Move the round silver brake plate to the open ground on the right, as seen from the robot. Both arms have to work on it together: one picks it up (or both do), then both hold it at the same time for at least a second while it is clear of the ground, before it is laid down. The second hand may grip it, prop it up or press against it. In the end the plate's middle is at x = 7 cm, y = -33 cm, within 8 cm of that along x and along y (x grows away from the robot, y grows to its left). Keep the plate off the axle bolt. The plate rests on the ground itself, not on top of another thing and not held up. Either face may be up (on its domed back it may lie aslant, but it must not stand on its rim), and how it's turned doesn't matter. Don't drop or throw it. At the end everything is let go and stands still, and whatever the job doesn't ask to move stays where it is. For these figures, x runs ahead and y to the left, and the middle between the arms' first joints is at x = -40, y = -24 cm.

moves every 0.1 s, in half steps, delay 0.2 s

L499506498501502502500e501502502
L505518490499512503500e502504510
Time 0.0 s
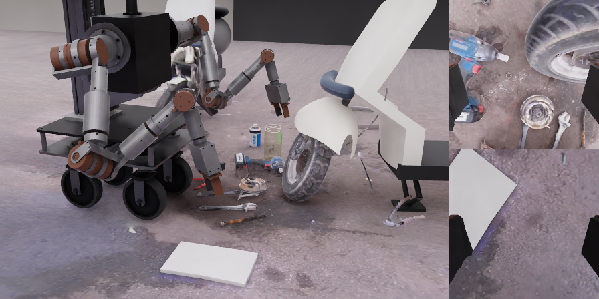C520 R485653579529595488530479407072e406630570 L563655792527596491532482407072e487637787

L505542483498524507500e500506517
L501564478496534512500e500510523
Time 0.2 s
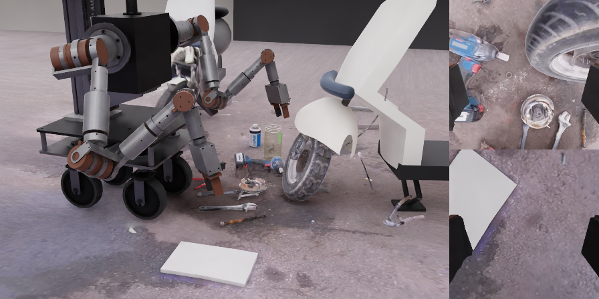C520 R485653579529595488530479407072e406630570 L563656791526596490531482406072e487637788

L494584472493540515500e498512530
L483600470488542519500e497514537
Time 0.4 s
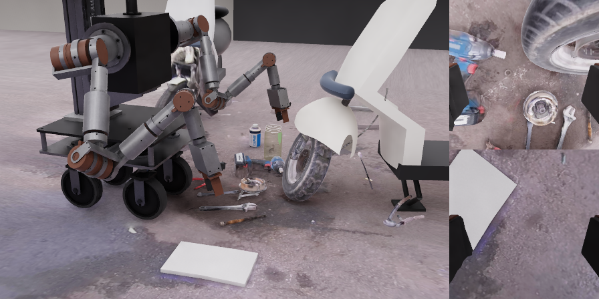C520 R485653579529595488530479407072e406630570 L562664788519597485518482403072e486639790

L469610469482544521500e496516542
L458614468474544522500e495516544
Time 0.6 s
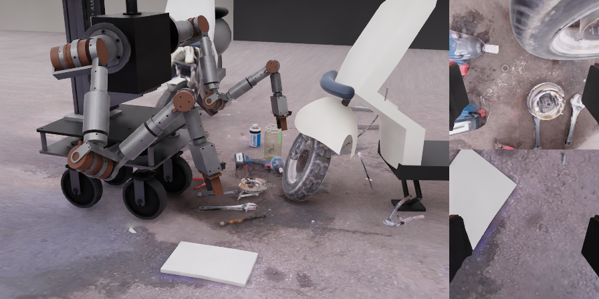C520 R485653579529595488530479407072e406630570 L560675784510597478504478403072e485640794

L448612470468540523500e494516547
L441604473463532522500e493514550
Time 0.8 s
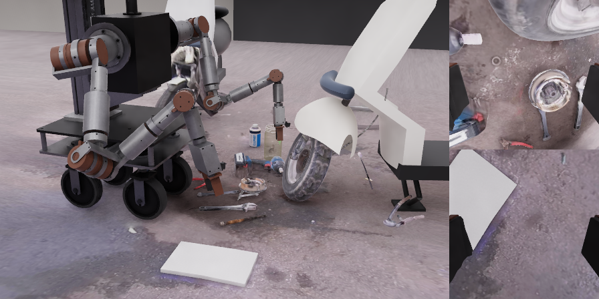C520 R485653579529595488530479407072e406630570 L557684781500596471493471405072e485642797

L435594475460524519500e491514550
L437578479457516516500e490512548
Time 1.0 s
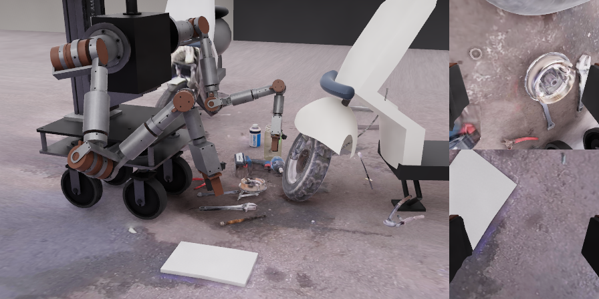C520 R485653579529595488530479407072e406630570 L549699777485589456481454413072e484644803

L442562483455508512500e491510546
L452548486459500509500e491508544
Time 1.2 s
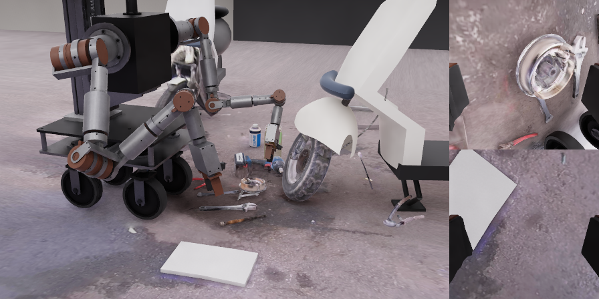C520 R485653579529595488530479407072e406630570 L544706775478582447479443421072e483645807

L462536491462496508500e494506541
L473526497468492506500e496504536
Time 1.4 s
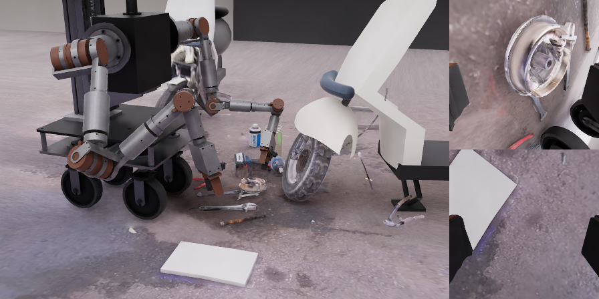C520 R485653579529595488530479407072e406630570 L536713772474568432481427435072e481646812

L485518501475490503500e496504529
L493510503483492500500e497502520
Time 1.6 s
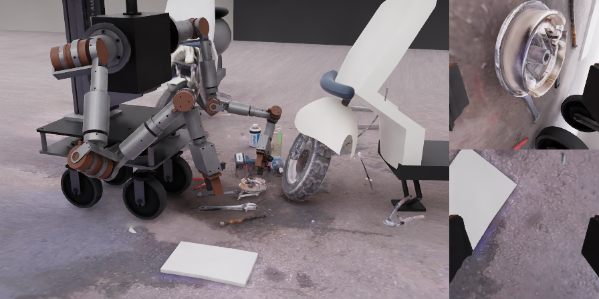C520 R485653579529595488530479407072e406630570 L533716771474560425483420442072e480647815

L499504503491496499500e500500513
Le502500506
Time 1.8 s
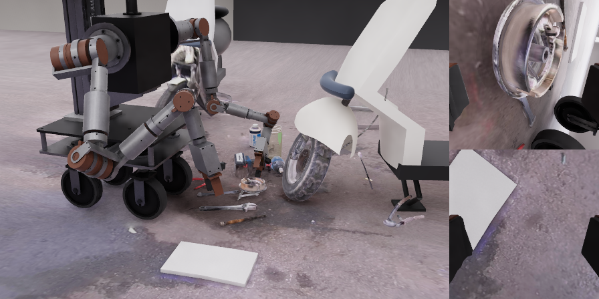C520 R485653579529595488530479407072e406630570 L531718771477553418486415449072e479647818

hold
L504498500
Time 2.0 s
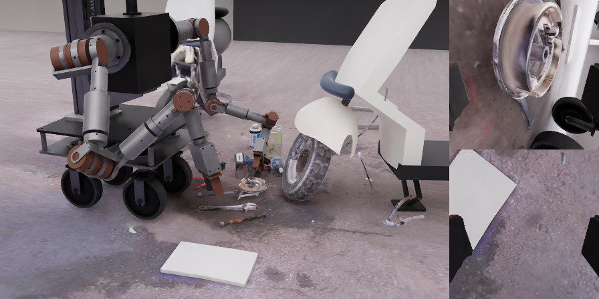C520 R485653579529595488530479407072e406630570 L531718771477552417487414450072e479647819

L504498500
hold
hold
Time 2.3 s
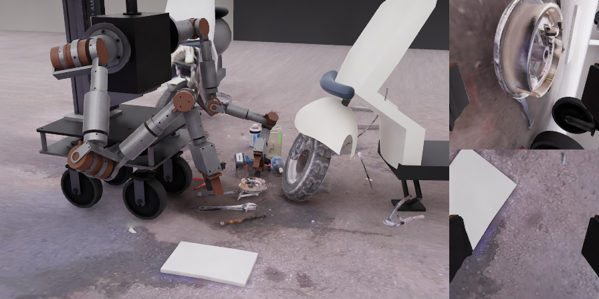C520 R485653579529595488530479407072e406630570 L531718772477552417487414450072e479647819

hold
hold
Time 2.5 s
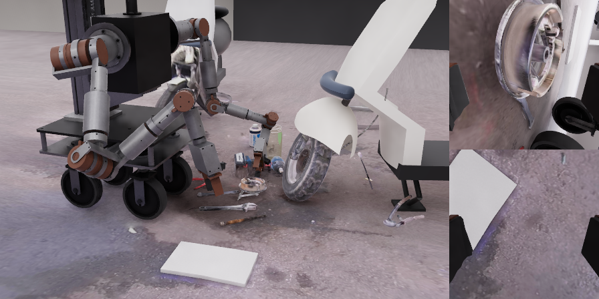C520 R485653579529595488530479407072e406630570 L531718772477552417487414450072e479647819

L498504488500500500492
L496510478500500500492
L495512474
L495512474497500499500
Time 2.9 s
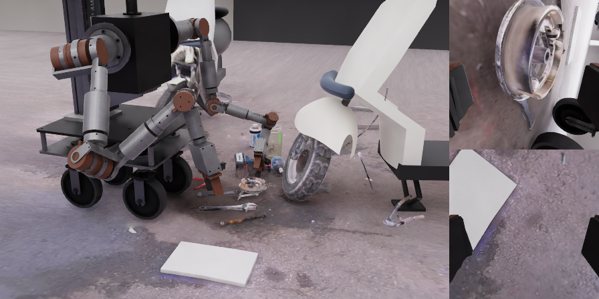C520 R485653579529595488530479407072e406630570 L531719771478552417486415450066e479647818

L496506484
L495506487
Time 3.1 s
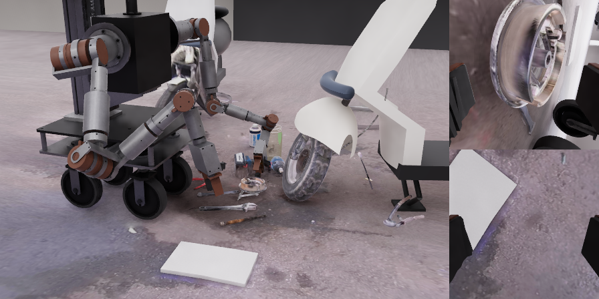C520 R485653579529595488530479407072e406630570 L531721767478552417486414450065e479647817

L496510482
L495512481
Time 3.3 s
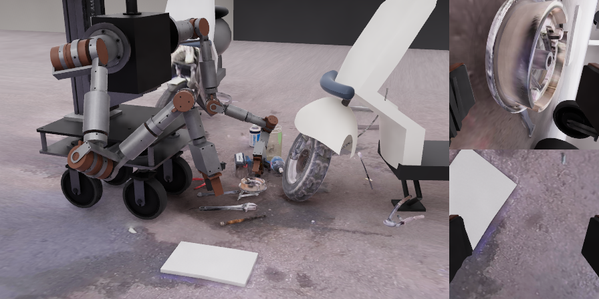C520 R485653579529595488530479407072e406630570 L531721766478551417486414451065e479647816

L496510482
L495508487
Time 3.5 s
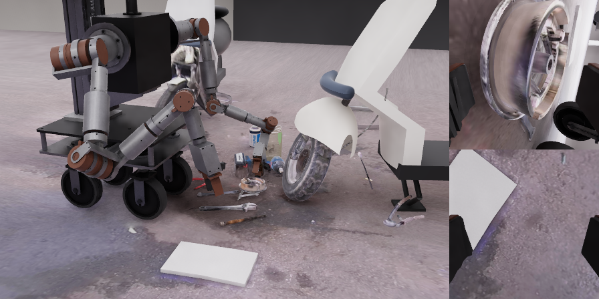C520 R485653579529595488530479407072e406630570 L530722764478551417486414451065e479647816

L496506489
L497504493
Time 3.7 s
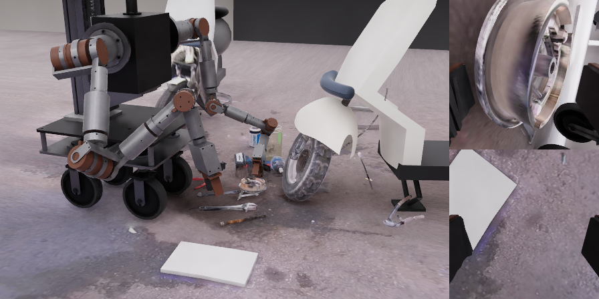C520 R485653579529595488530479407072e406630570 L530723762478551417486414451065e479647815

L498504494
L499502496500500500492
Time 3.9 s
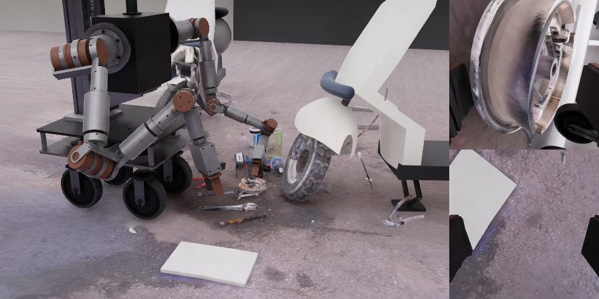C520 R485653579529595488530479407072e406630570 L529724762478551417486414451065e479647815

L499500498500500500492
L502500499500500500484
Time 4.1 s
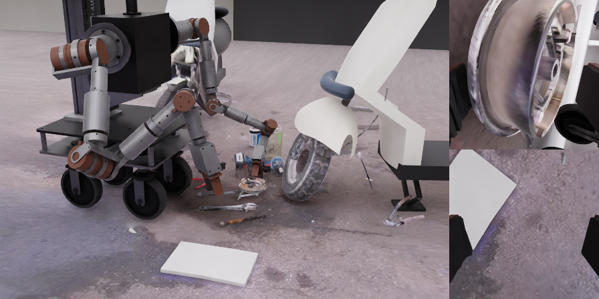C520 R485653579529595488530479407072e406630570 L529724761478551417486414451062e479647814

L500500500500500500484
L500500500500500500484
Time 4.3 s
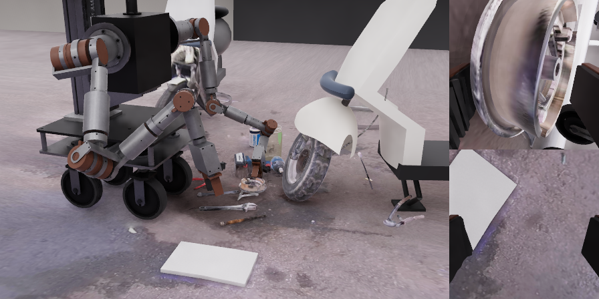C520 R485653579529595488530479407072e406630570 L529724761478551417486414451052e479647814

L500500500500500500484
L500498500500500500492
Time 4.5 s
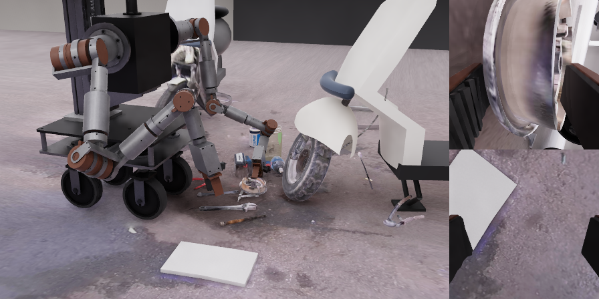C520 R485653579529595488530479407072e406630570 L529724761478551417486414450044e480647814

L500500500500500500492
L499488498500500500492
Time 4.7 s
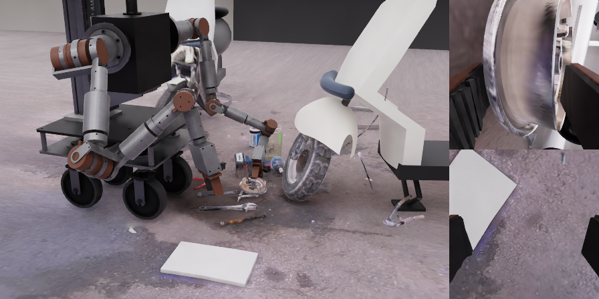C520 R485653579529595488530479407072e406630570 L529724761478551417487414450044e480647814

L500476500
L500484500
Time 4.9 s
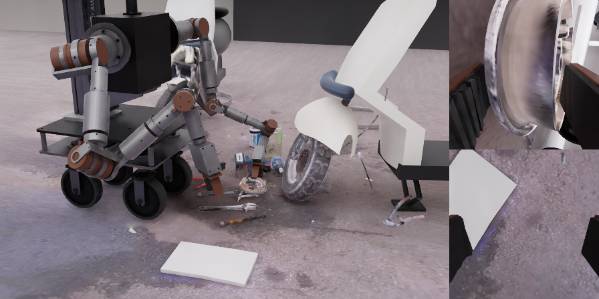C520 R485653579529595488530479407072e406630570 L529724761478552417486414450043e479647814

L500484494
L498478488
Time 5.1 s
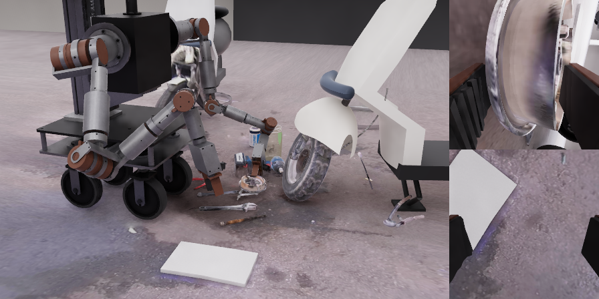C520 R485653579529595488530479407072e406630570 L529722761478552417486414450043e478647813

L499476485
L498476488e484504502
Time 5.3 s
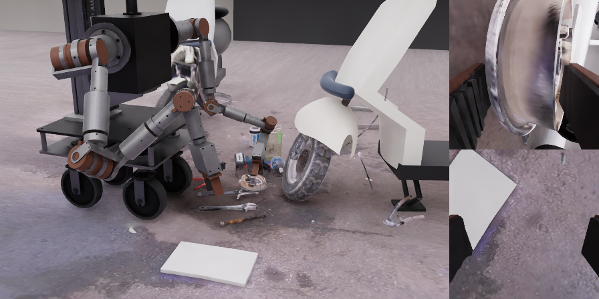C520 R485653579529595488530479407072e406630570 L529720761478552417486414450043e477647813

L498474490e482504504
L497472493
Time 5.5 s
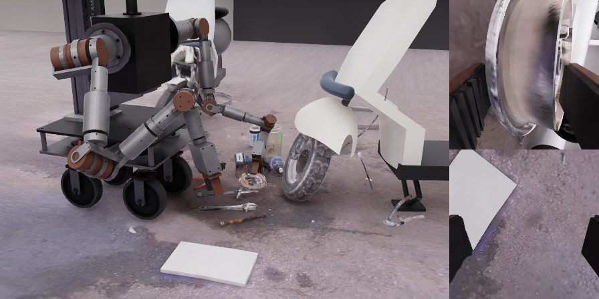C520 R485653579529595488530479407072e406630570 L529717759478552417486414450043e475647812

L500482494
L499494496
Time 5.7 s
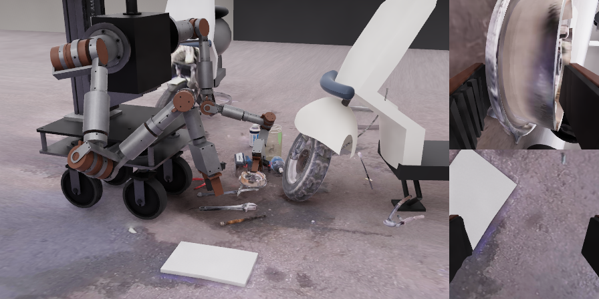C520 R485653579529595488530479407072e406630570 L529714758478552417486414450043e473648812

hold
hold
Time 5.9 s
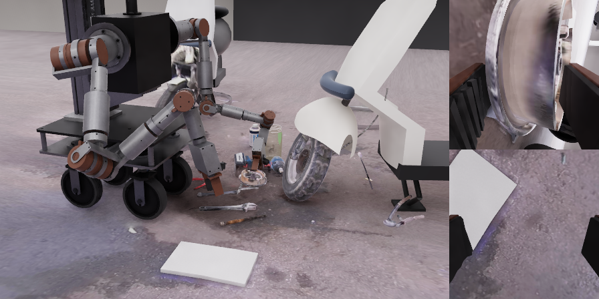C520 R485653579529595488530479407072e406630570 L529713758478552417486414450043e473648811

hold
hold
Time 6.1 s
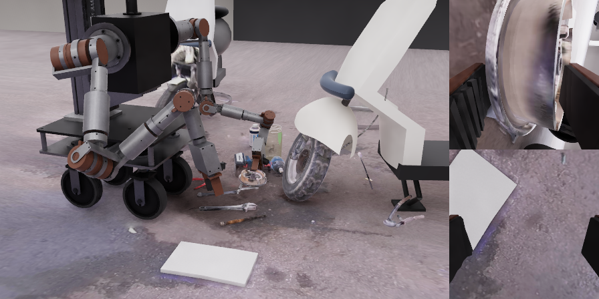C520 R485653579529595488530479407072e406630570 L528713758478552417486414450043e473648811

L503498490499502498490e502500499
L509494467495504498490e511498500
L514486435490504497490e521496499
L513480408488506496490e526496497
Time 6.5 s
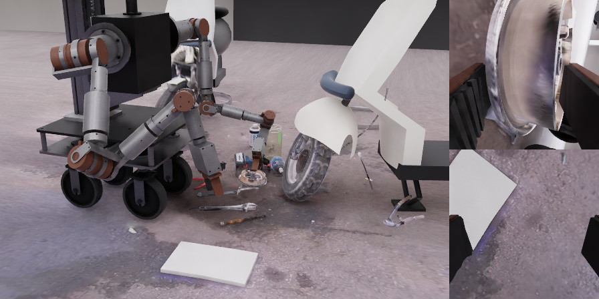C520 R485653579529595488530479407072e406630570 L529713755478550417485414452043e474648811

L508478388486508497490e535494498
L497478377487510499490e544490497
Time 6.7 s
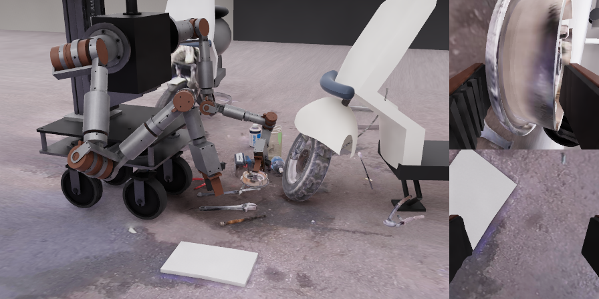C520 R485653579529595488530479407072e406630570 L531711748477548415483412455043e476647811

L488480376487510500490e547488493
L480486382491508503490e548486491
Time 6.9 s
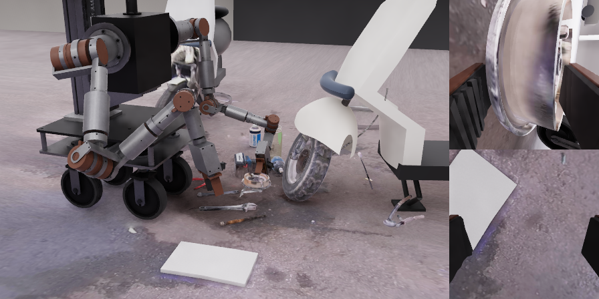C520 R485653579529595488530479407072e406630570 L532709735476544413481410460043e480647811

L472496395496506506490e546484491
L467506412500506506490e543484490
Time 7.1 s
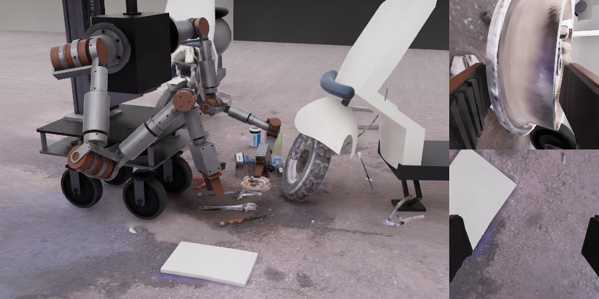C520 R485653579529595488530479407072e406630570 L530707722473539412481408465043e484645810

L465516430502504506490e541484489
L470520447504502505490e535486491
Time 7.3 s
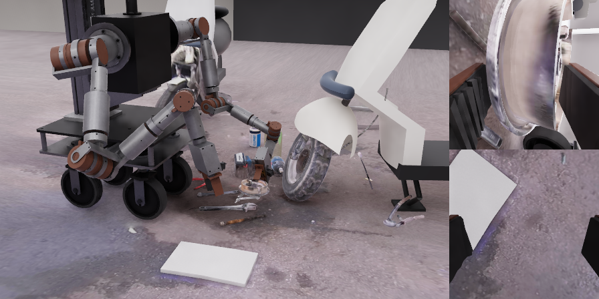C520 R485653579529595488530479407072e406630570 L526707709470538412483407466043e490643809

L476524464508500504490e527488492
L483520477508500504490e521490494
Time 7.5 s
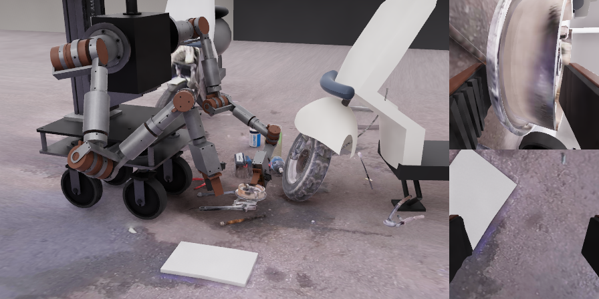C520 R485653579529595488530479407072e406630570 L524709704469538413484407465043e493642808

L489514487e513494495
L496504495e506498498
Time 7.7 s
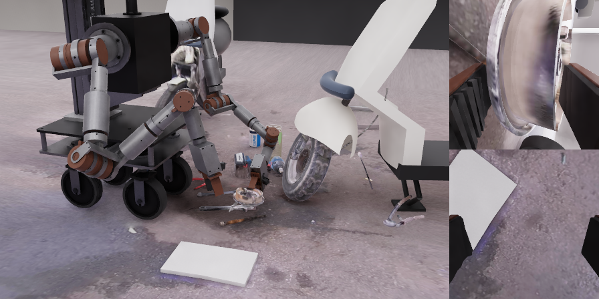C520 R485653579529595488530479407072e406630570 L521712700469541414486409462043e496641807

L500500500
hold
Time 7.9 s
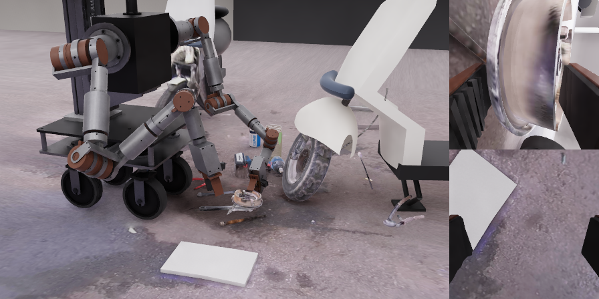C520 R485653579529595488530479407072e406630570 L521713700468541415486409462043e497640807

hold
hold
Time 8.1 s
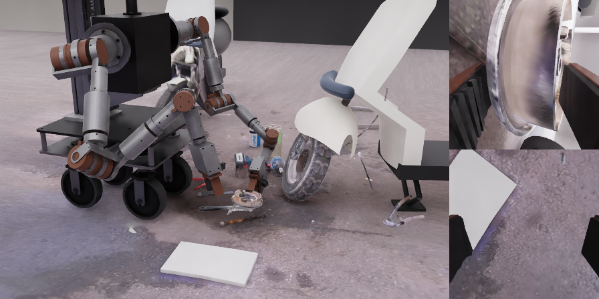C520 R485653579529595488530479407072e406630570 L521713700468541415486409462043e497640807

hold
R501504504503500501500e501500502
R507514514507498502500e504504505
R515526529516496503500e507506512
R521538545524494506500e511510519
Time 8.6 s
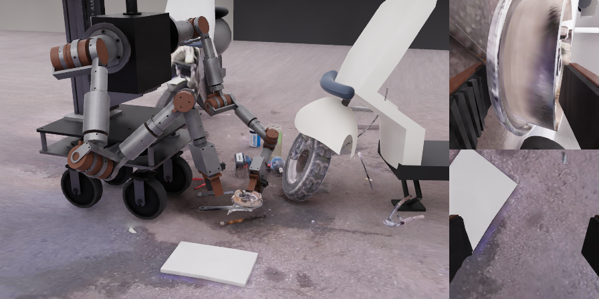C520 R486655580528595490530481407072e406631570 L521713700468541415486409462043e497640807

R527546562531492508500e517510523
R533552577537492508500e519512529
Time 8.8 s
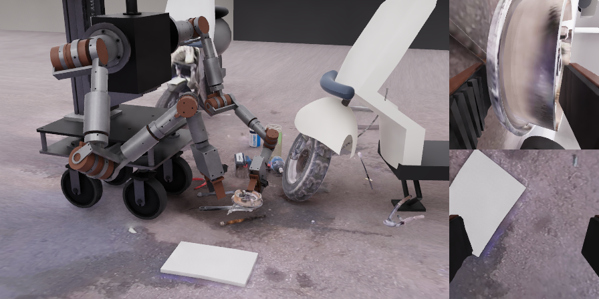C520 R487658583527596496532487406072e406631572 L521713700468541415486409462043e497640807

R533556590544494509500e521514533
R535556600548494510500e523514538
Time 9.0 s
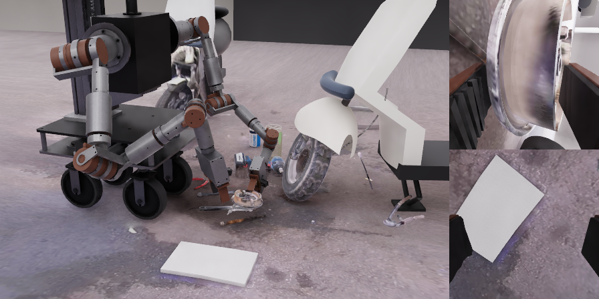C520 R492664592523596513536504407072e409633575 L521713700468541415486409462043e497640807

R536556608548496510500e526514542
R538554618550500509500e527514543
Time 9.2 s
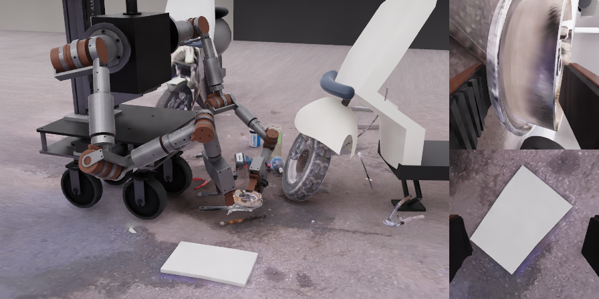C520 R495670603519593531537522410072e411634579 L521713700468541415486409462043e497640807

R536550621553504510500e527512545
R534548622552508513500e529510549
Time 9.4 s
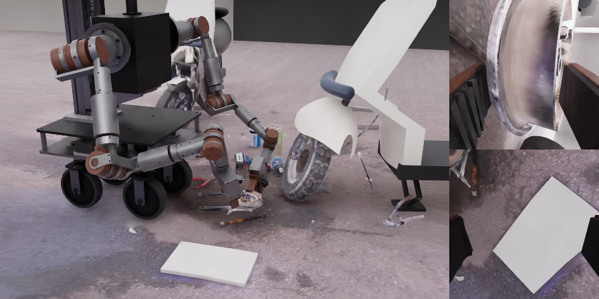C520 R500676615516586548537540416072e414636584 L521713700468541415486409462042e497640807

R534544620550510514500e529508549
R532542614545512513500e529506549
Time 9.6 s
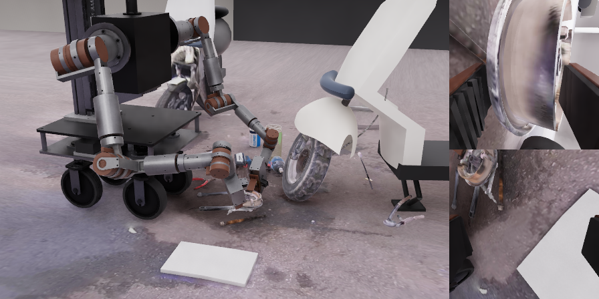C520 R502680625515579560533553422072e416636587 L521713700468541415486409462042e497640807

R528544605542516514500e527504550
R524546598536518517500e526504548
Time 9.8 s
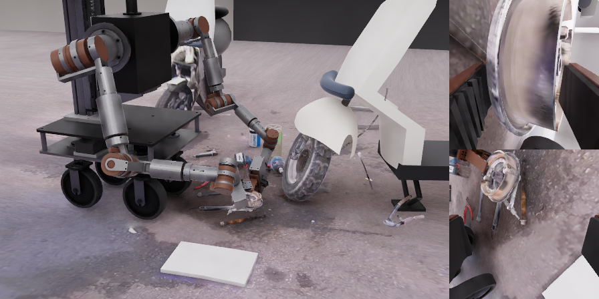C520 R507686640514565575526571434072e420637594 L521713700468541415486409462042e497640807

R518546589530518519500e526500546
R517546579526518518500e525498544
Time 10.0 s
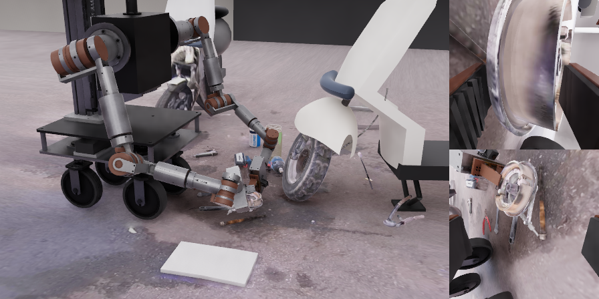C520 R510691650517554582517581443072e422638599 L521713700468541415486409462042e497640807

R512546568521518518500e524498540
R506544555517516517500e520498535
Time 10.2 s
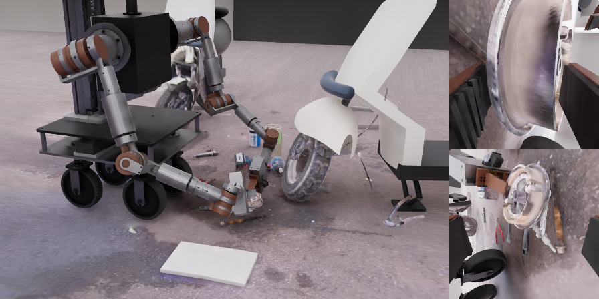C520 R512697659519547586507587451072e425638603 L521713700468541415486409462042e497640807

R502540546512514515500e515498529
R501534536509512512500e511498524
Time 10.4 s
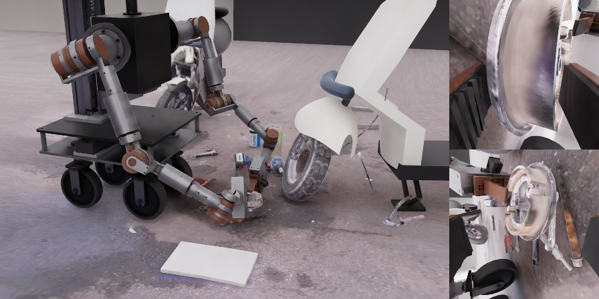C520 R512702665522543588498590456072e427637607 L521713700468541415486409462042e497640807

R498524524505508509500e509498518
R499514513502504506500e503498509
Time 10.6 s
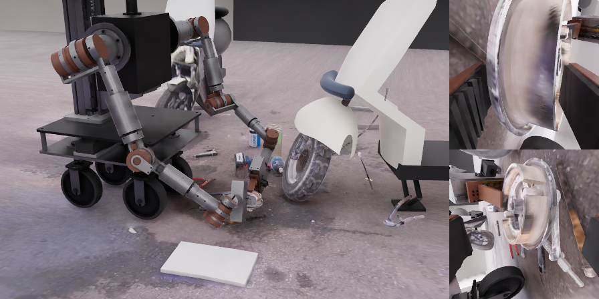C520 R512704668523541588494591459072e428637609 L521713700468541415486409462042e497640807

R500504506e503498503
hold
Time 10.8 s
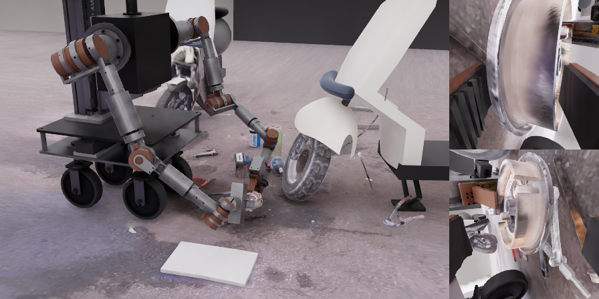C520 R512707670524541588490591461072e429637611 L521713700468541415486409462042e497640807

hold
hold
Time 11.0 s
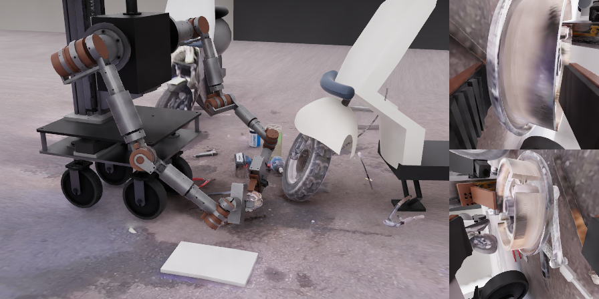C520 R512707670524541588490591461072e429637611 L521713700468541415486409462042e497640807

hold
R505506509498500505500
R511510517495500510500
R511510524498500507500
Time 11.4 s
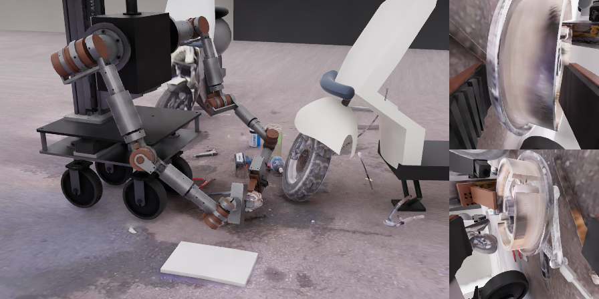C520 R513708671524542588488591460072e430636612 L521713700468541415486409462042e497640807

R507510525
R506508521
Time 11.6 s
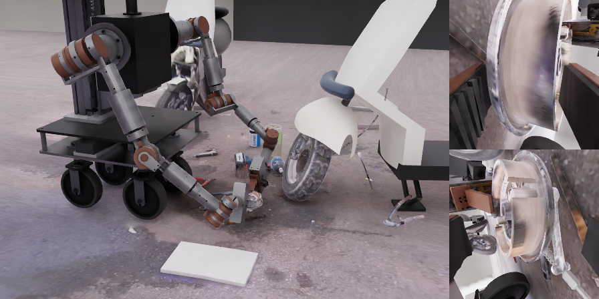C520 R514709673522543587485590459072e433635613 L521713700468541415486409462042e497640807

R506504517
R506504515
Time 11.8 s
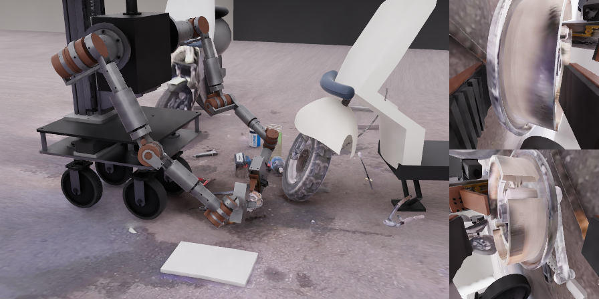C520 R514710675522543587485590459072e435634615 L521713700468541415486409462042e497640807

R502504512
R503504509
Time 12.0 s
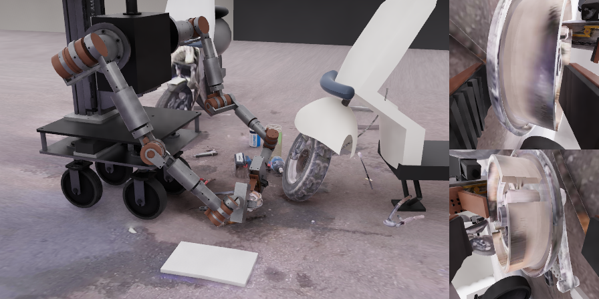C520 R514710677522543587485590459072e436633616 L521713700468541415486409462042e497640807

R502502506500500500492
R501498502500500500492
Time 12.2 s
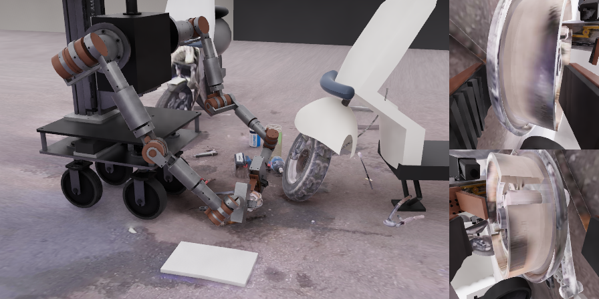C520 R515711678522543587485590459072e438632618 L521713700468541415486409462042e497640807

R500500500500500500484
R500502500500500500484
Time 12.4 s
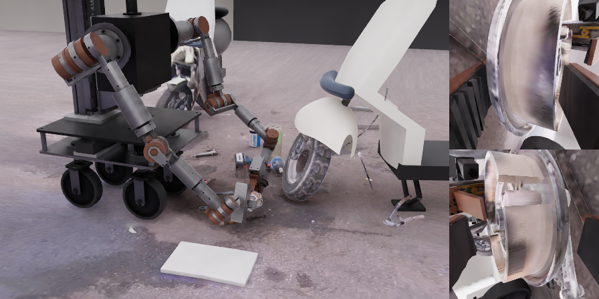C520 R515710679523543587485590459064e438631618 L521713700468541415486409462042e497640807

R500500500500500500484
R500500500500500500484
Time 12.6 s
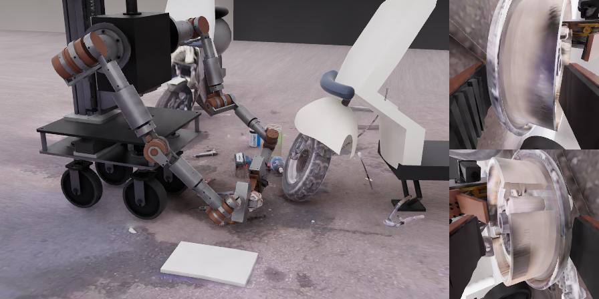C520 R515711678523543587485590459049e438631618 L521713700468541415485409462042e497640807

R500500500500500500484
R500498500500500500484
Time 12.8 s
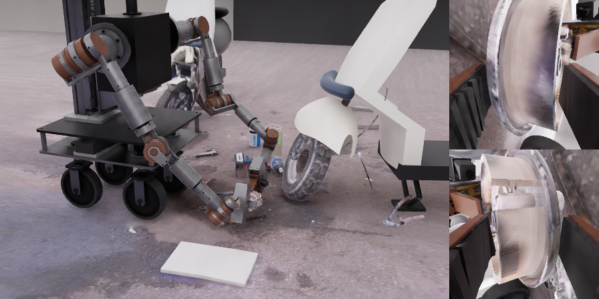C520 R515712678522544587485590459041e438631618 L520713700468541415486409462042e497640807

R500500500500500500492
R500500500500500500492
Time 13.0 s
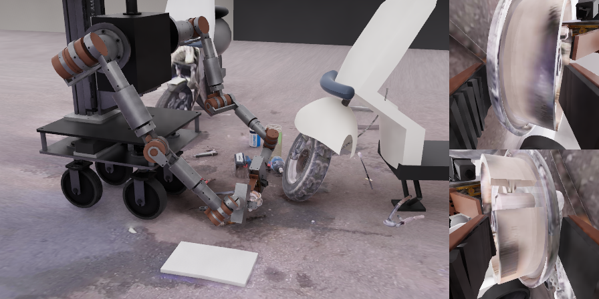C520 R515712678522544587485590459041e438631618 L521713700468541415485409462042e497640807

R499496496500500500492 L498496494
R497494493 L498494490
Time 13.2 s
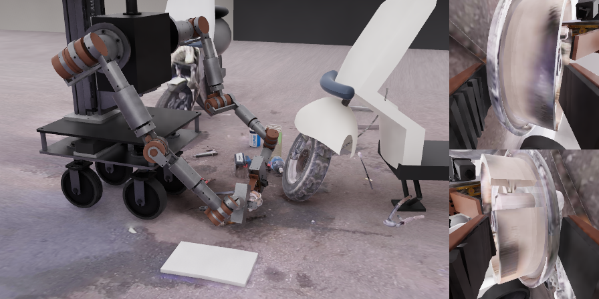C520 R515712678522544587485590459041e438632618 L521713700468541415486409462042e497640807

R497490486 L499490485
R497488482 L498488484
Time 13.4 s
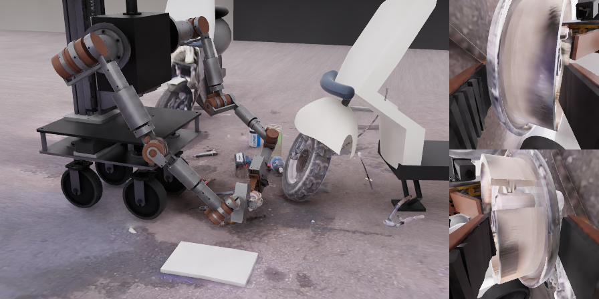C520 R515711677523544587485590458041e437632617 L521712699468541414485409462042e497640807

R497488480 L497486482
R497488480 L497486480
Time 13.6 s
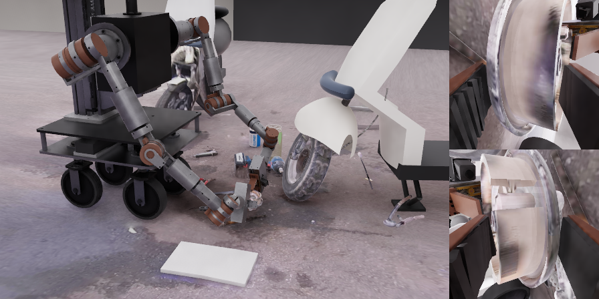C520 R515710676523544587485590458041e435633615 L520711698468541414485409462042e497640806

R497486480 L497486480
R495486481 L497486480
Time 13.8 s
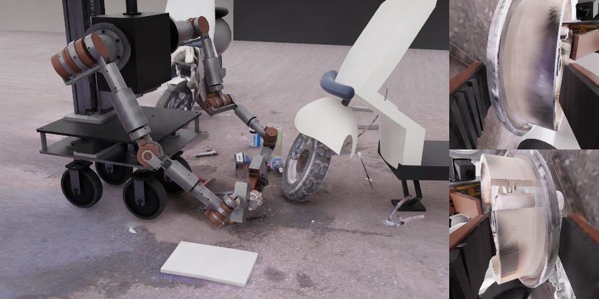C520 R514709674523544587485590459041e433634614 L520709696468541414485409462042e497640806

R496488482 L497488482
R496490484 L496490484
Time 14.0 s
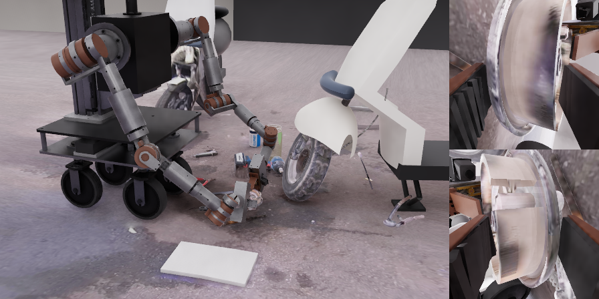C520 R514707671523544587485590458041e432635612 L520708693468541414485409462042e497640805

R498494490 L499494492
hold
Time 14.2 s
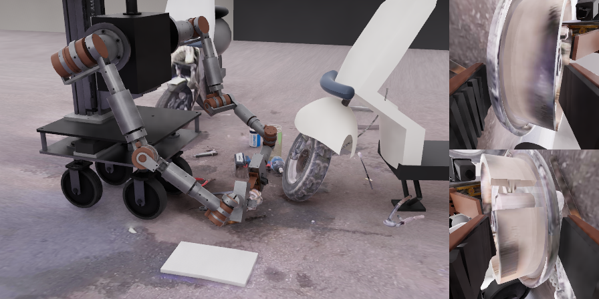C520 R514706669523544587485590458041e430636610 L520707691468541414485409462042e497640804

hold
hold
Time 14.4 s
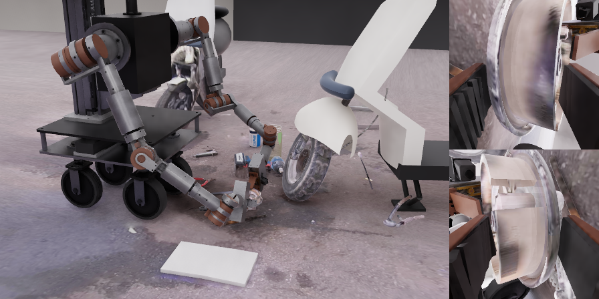C520 R514706669523544587485590459041e430636609 L519706691468541414485409462042e497640804

L500500500500500500518
L500500500500500500518
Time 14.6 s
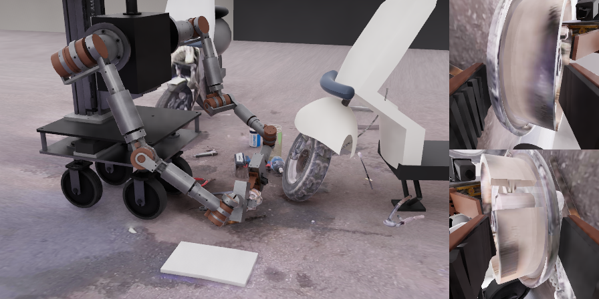C520 R513706669523544587485590459041e430636609 L519706691468541414485409462042e497640804

L500500500500500500509
hold
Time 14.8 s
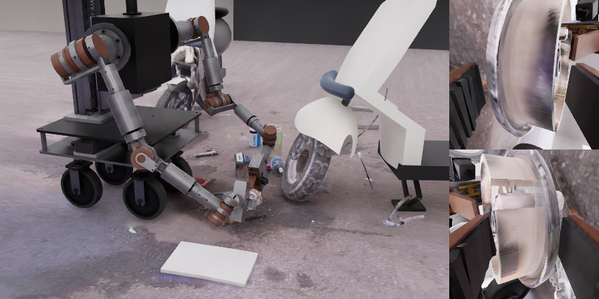C520 R513706669522544587485590458041e430636609 L519706691468541414486409462060e497640804

hold
hold
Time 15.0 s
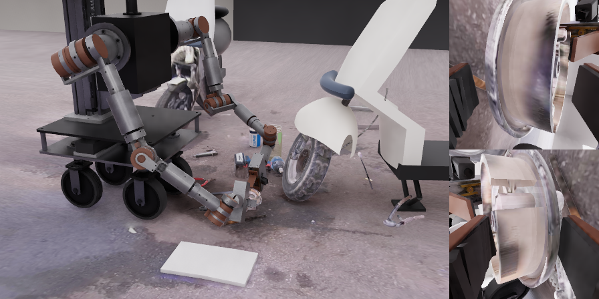C520 R513706669522544587485590458041e430636609 L519706691468541414486409462060e497640804

R500500487 L503494507
R498500477 L506490517
R499500481 L505494513
R497504482498508501490 L503494514
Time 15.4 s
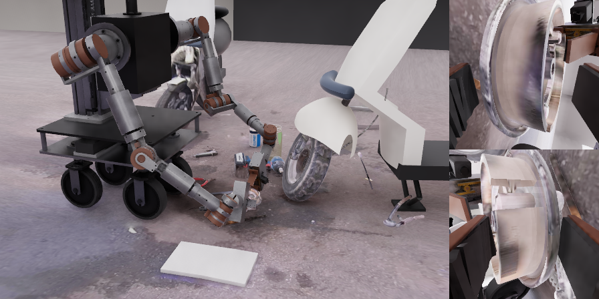C520 R513706668522544587484590459041e429636609 L520704691468540414486408463060e497640804

R494508479497514499490 L507488519
R488512474496516500490 L508488522
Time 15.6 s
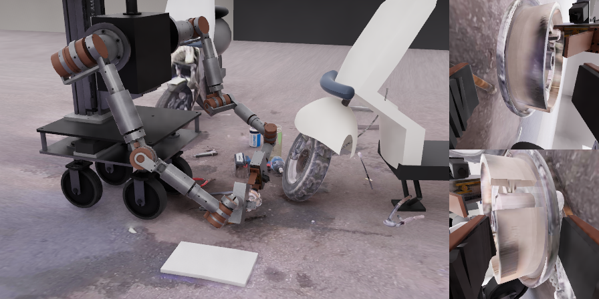C520 R514705665524544586484590458041e427637607 L521703693468540414486408463060e497641807

R490512480496512501490 L506492515
R489514483498512501490 L503494509
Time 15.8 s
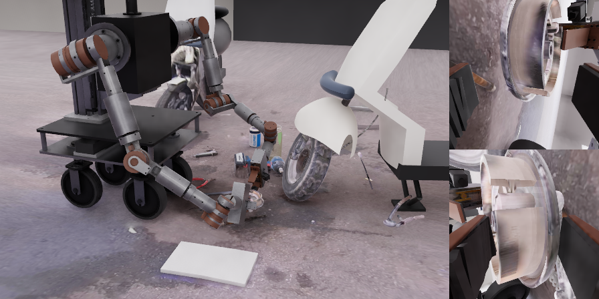C520 R513706663529545584483589458041e424639606 L522702694468540414486408463060e497641809

R492514479498516501490 L503494507
R489518476496518501490 L501494508
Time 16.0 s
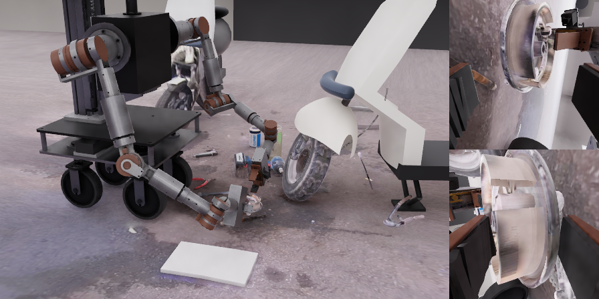C520 R512708661532546583480589458041e419641605 L522701696468540414486408463060e497641810

R493512486496510501490 L500496504
R492512490498510501490 L501496504
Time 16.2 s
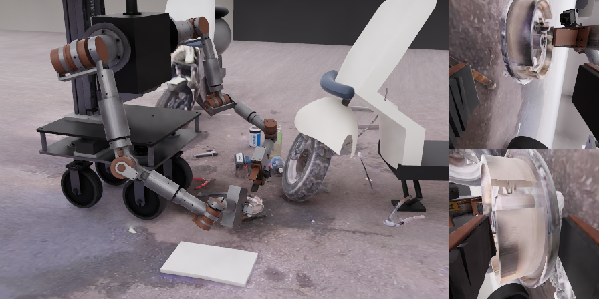C520 R512709658539547579477588459041e413643604 L523700697469540414486408463060e496642811

R496516484496518500490 L501494504
R493520481496518500490 L502494506
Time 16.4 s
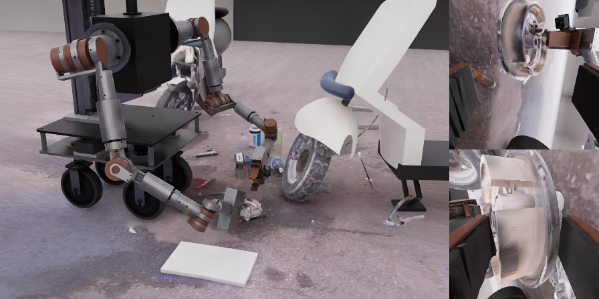C520 R511710657542548577475588458041e409644604 L523700697468540414486408463060e496642812

R490522485496516501490 L502494506
R491526486496518501490 L501494504
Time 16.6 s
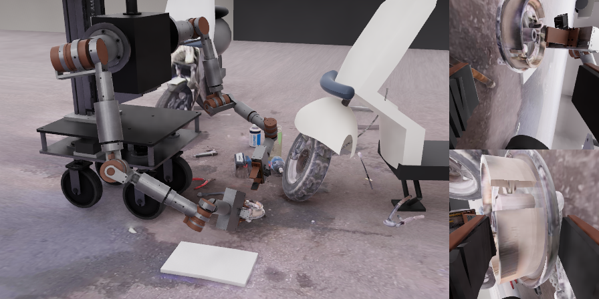C520 R511712655546549574473587458041e406645604 L523699697469540414486408463060e496642813

R494524489496518501490 L501496504
R493524492498510501490 L501496504
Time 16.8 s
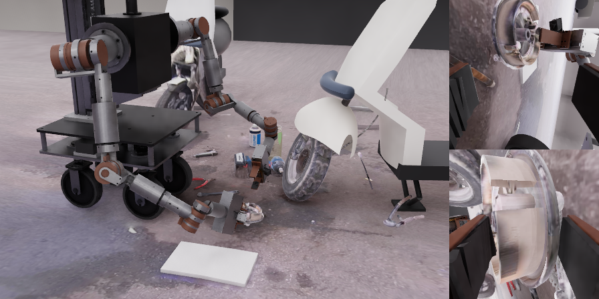C520 R510714653551551570470586459041e402647605 L523699698469540414486408463060e496642813

R495526493500504500490 L501496504
R497526493 L501496504
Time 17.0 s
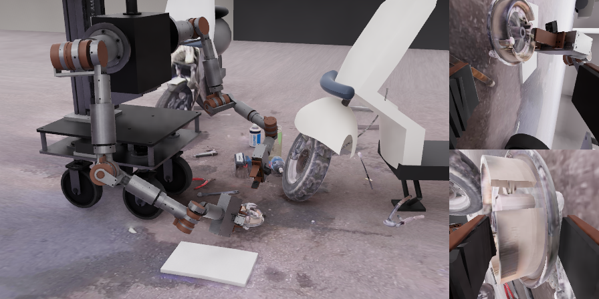C520 R509718652554552566467585460041e399648607 L523698698469540414486408463060e496642814

R499520496
R502514499 L499498503
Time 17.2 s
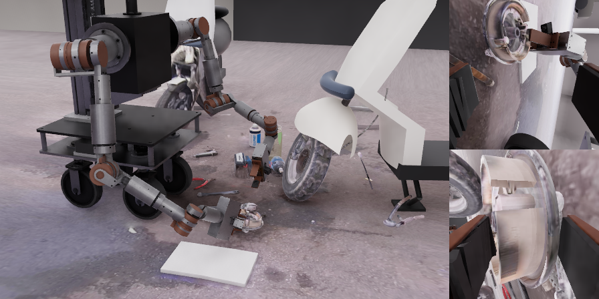C520 R509720651555552565466585460041e399648608 L523698698469540414486408463060e496642814

R503510501
R500508500 L501500502
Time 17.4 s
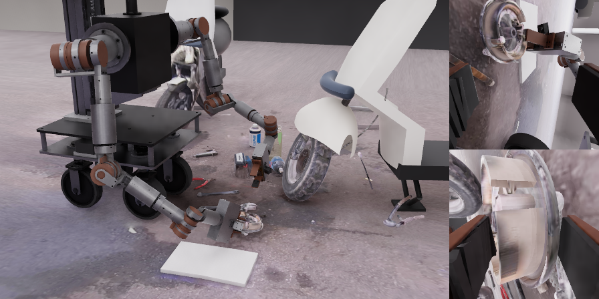C520 R508722651555552565466585460041e400648608 L523697699469540414486408463060e496642815

R500504500500502500522
R500502500500502500522
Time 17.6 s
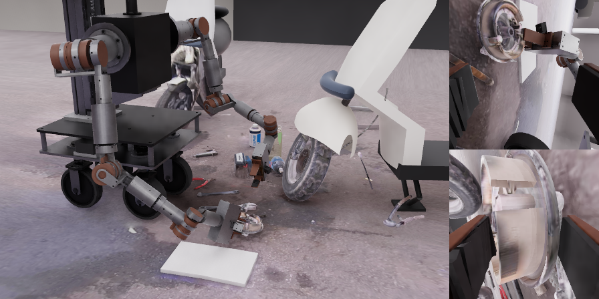C520 R509723651555552565466585460041e401648609 L523697699468540414486408463060e496642815

R501500502500500500510
hold
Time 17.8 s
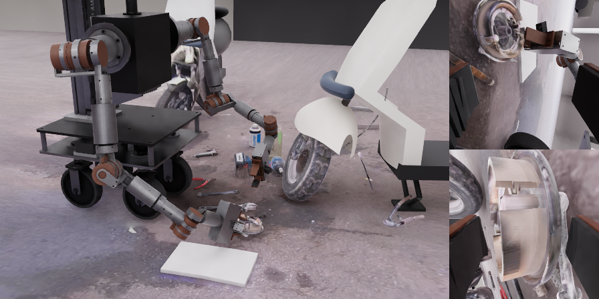C520 R509723651556551565467586461057e401648609 L523697699468540414486408463060e496642815

hold
hold
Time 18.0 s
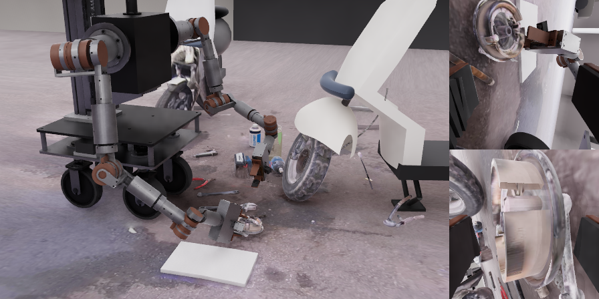C520 R509722651556551565467586461062e401648609 L523697699468540414486408463060e496642815

R493494492 L501494504
R486486484 L503488507
R484486480 L504486511
R482488481 L504486511
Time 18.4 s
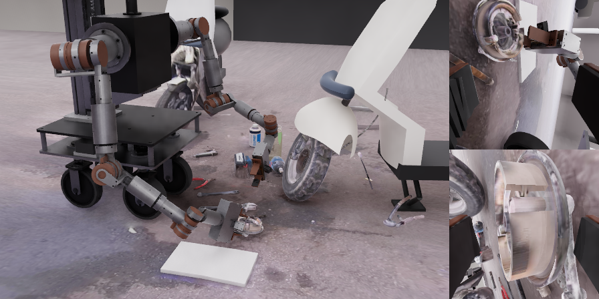C520 R509721650556551565467586461062e400648608 L524696699468540414486408463060e496642816

R483486483 L504486511
R490492489 L502492506
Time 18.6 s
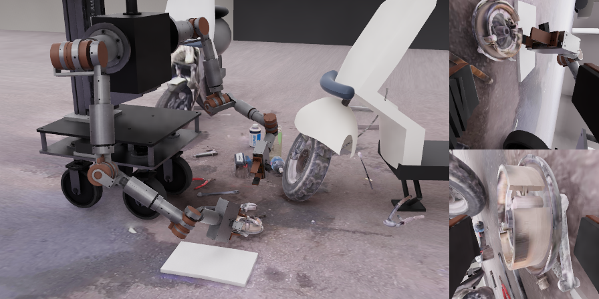C520 R508719648556551565467586461062e398648606 L524695701468540414486408463060e497642817

R492490490 L502492506
R492480490 L503488509
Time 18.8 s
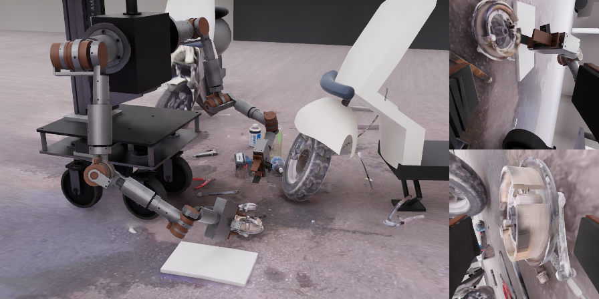C520 R506718647556551565467586461062e396648605 L525693702469540414486408463060e497642819

R490476489 L504486511
R490476489 L504486511
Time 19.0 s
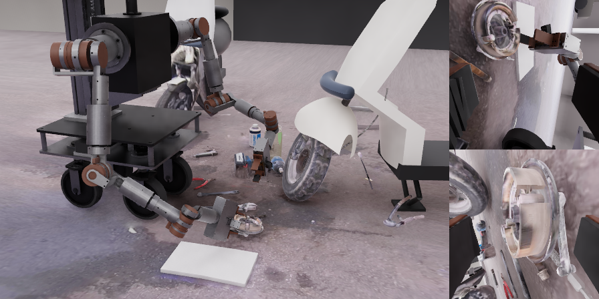C520 R506716646556551565467586461062e394648603 L525692702468540414486408463060e497642819

R490478489 L504486511
R490478489 L504486511
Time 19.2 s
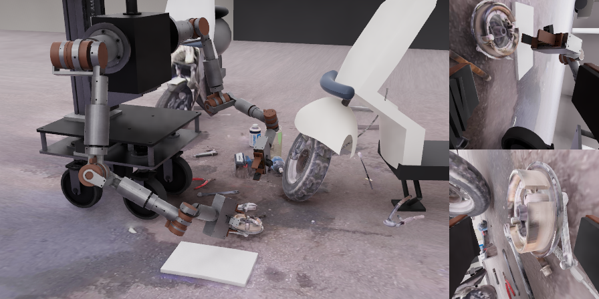C520 R505713644556551565467586461062e392647601 L525691703468540414486408463060e497642821

R492484490 L503490507
R496494495 L500496504
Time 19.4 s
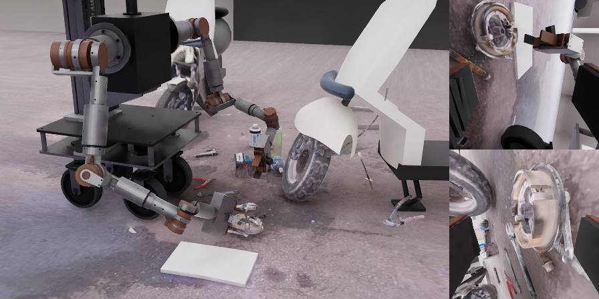C520 R504710643556551565467586461062e390647599 L526689705468540414486408463060e497642822

hold
hold
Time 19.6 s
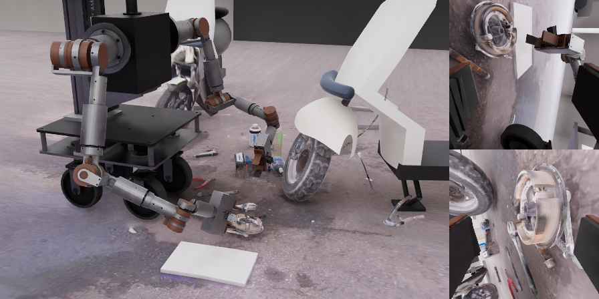C520 R503709643556551565467586461062e389647598 L526688705468540414486408463060e497642823

hold
hold
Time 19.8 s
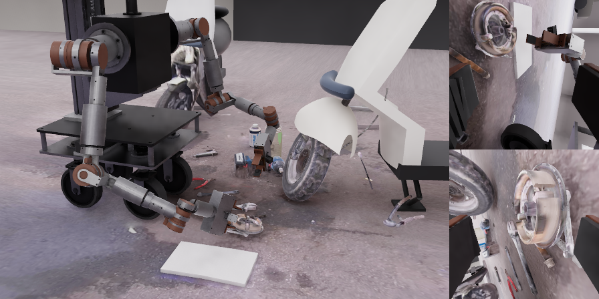C520 R503709643556551565467586461062e389647598 L526688705468540414486408463060e497642823

hold
hold
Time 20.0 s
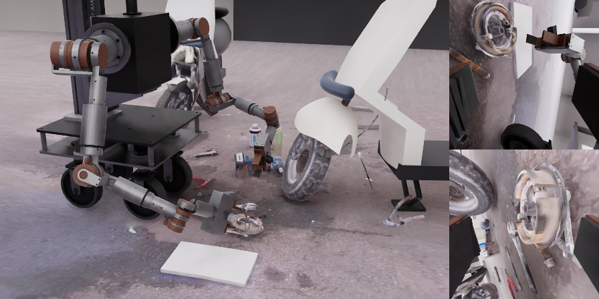C520 R503709643556551565467586461062e389647598 L526688705468540414486408463060e497642823

hold
hold
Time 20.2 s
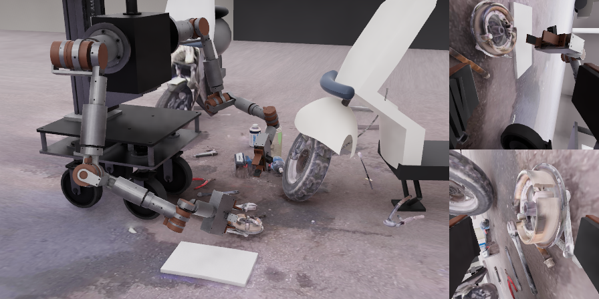C520 R503709643556551565467586461062e389647598 L526688705468540414486408463060e497642823

hold
hold
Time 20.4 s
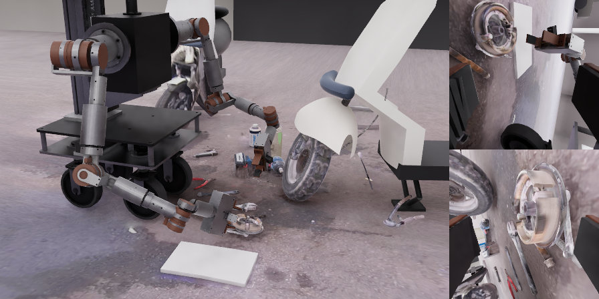C520 R503709643556551565467586461062e389647598 L526688705468540414486408463060e497642823

hold
hold
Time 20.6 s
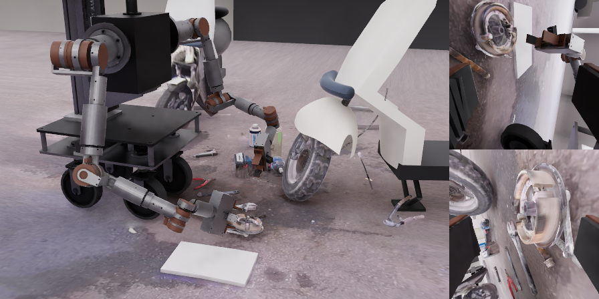C520 R503709643556551565467586461062e389647598 L526688705468540414486408463060e497642823

hold
hold
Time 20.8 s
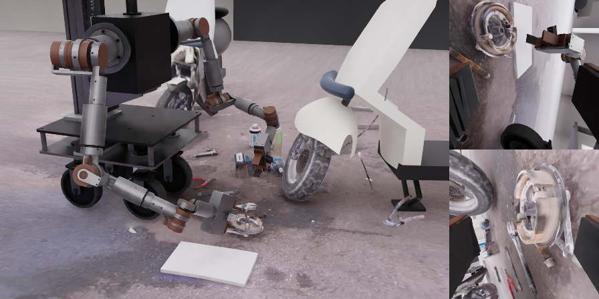C520 R503709643556551565467586461062e389647598 L526688705468540414486408463060e497642823

done
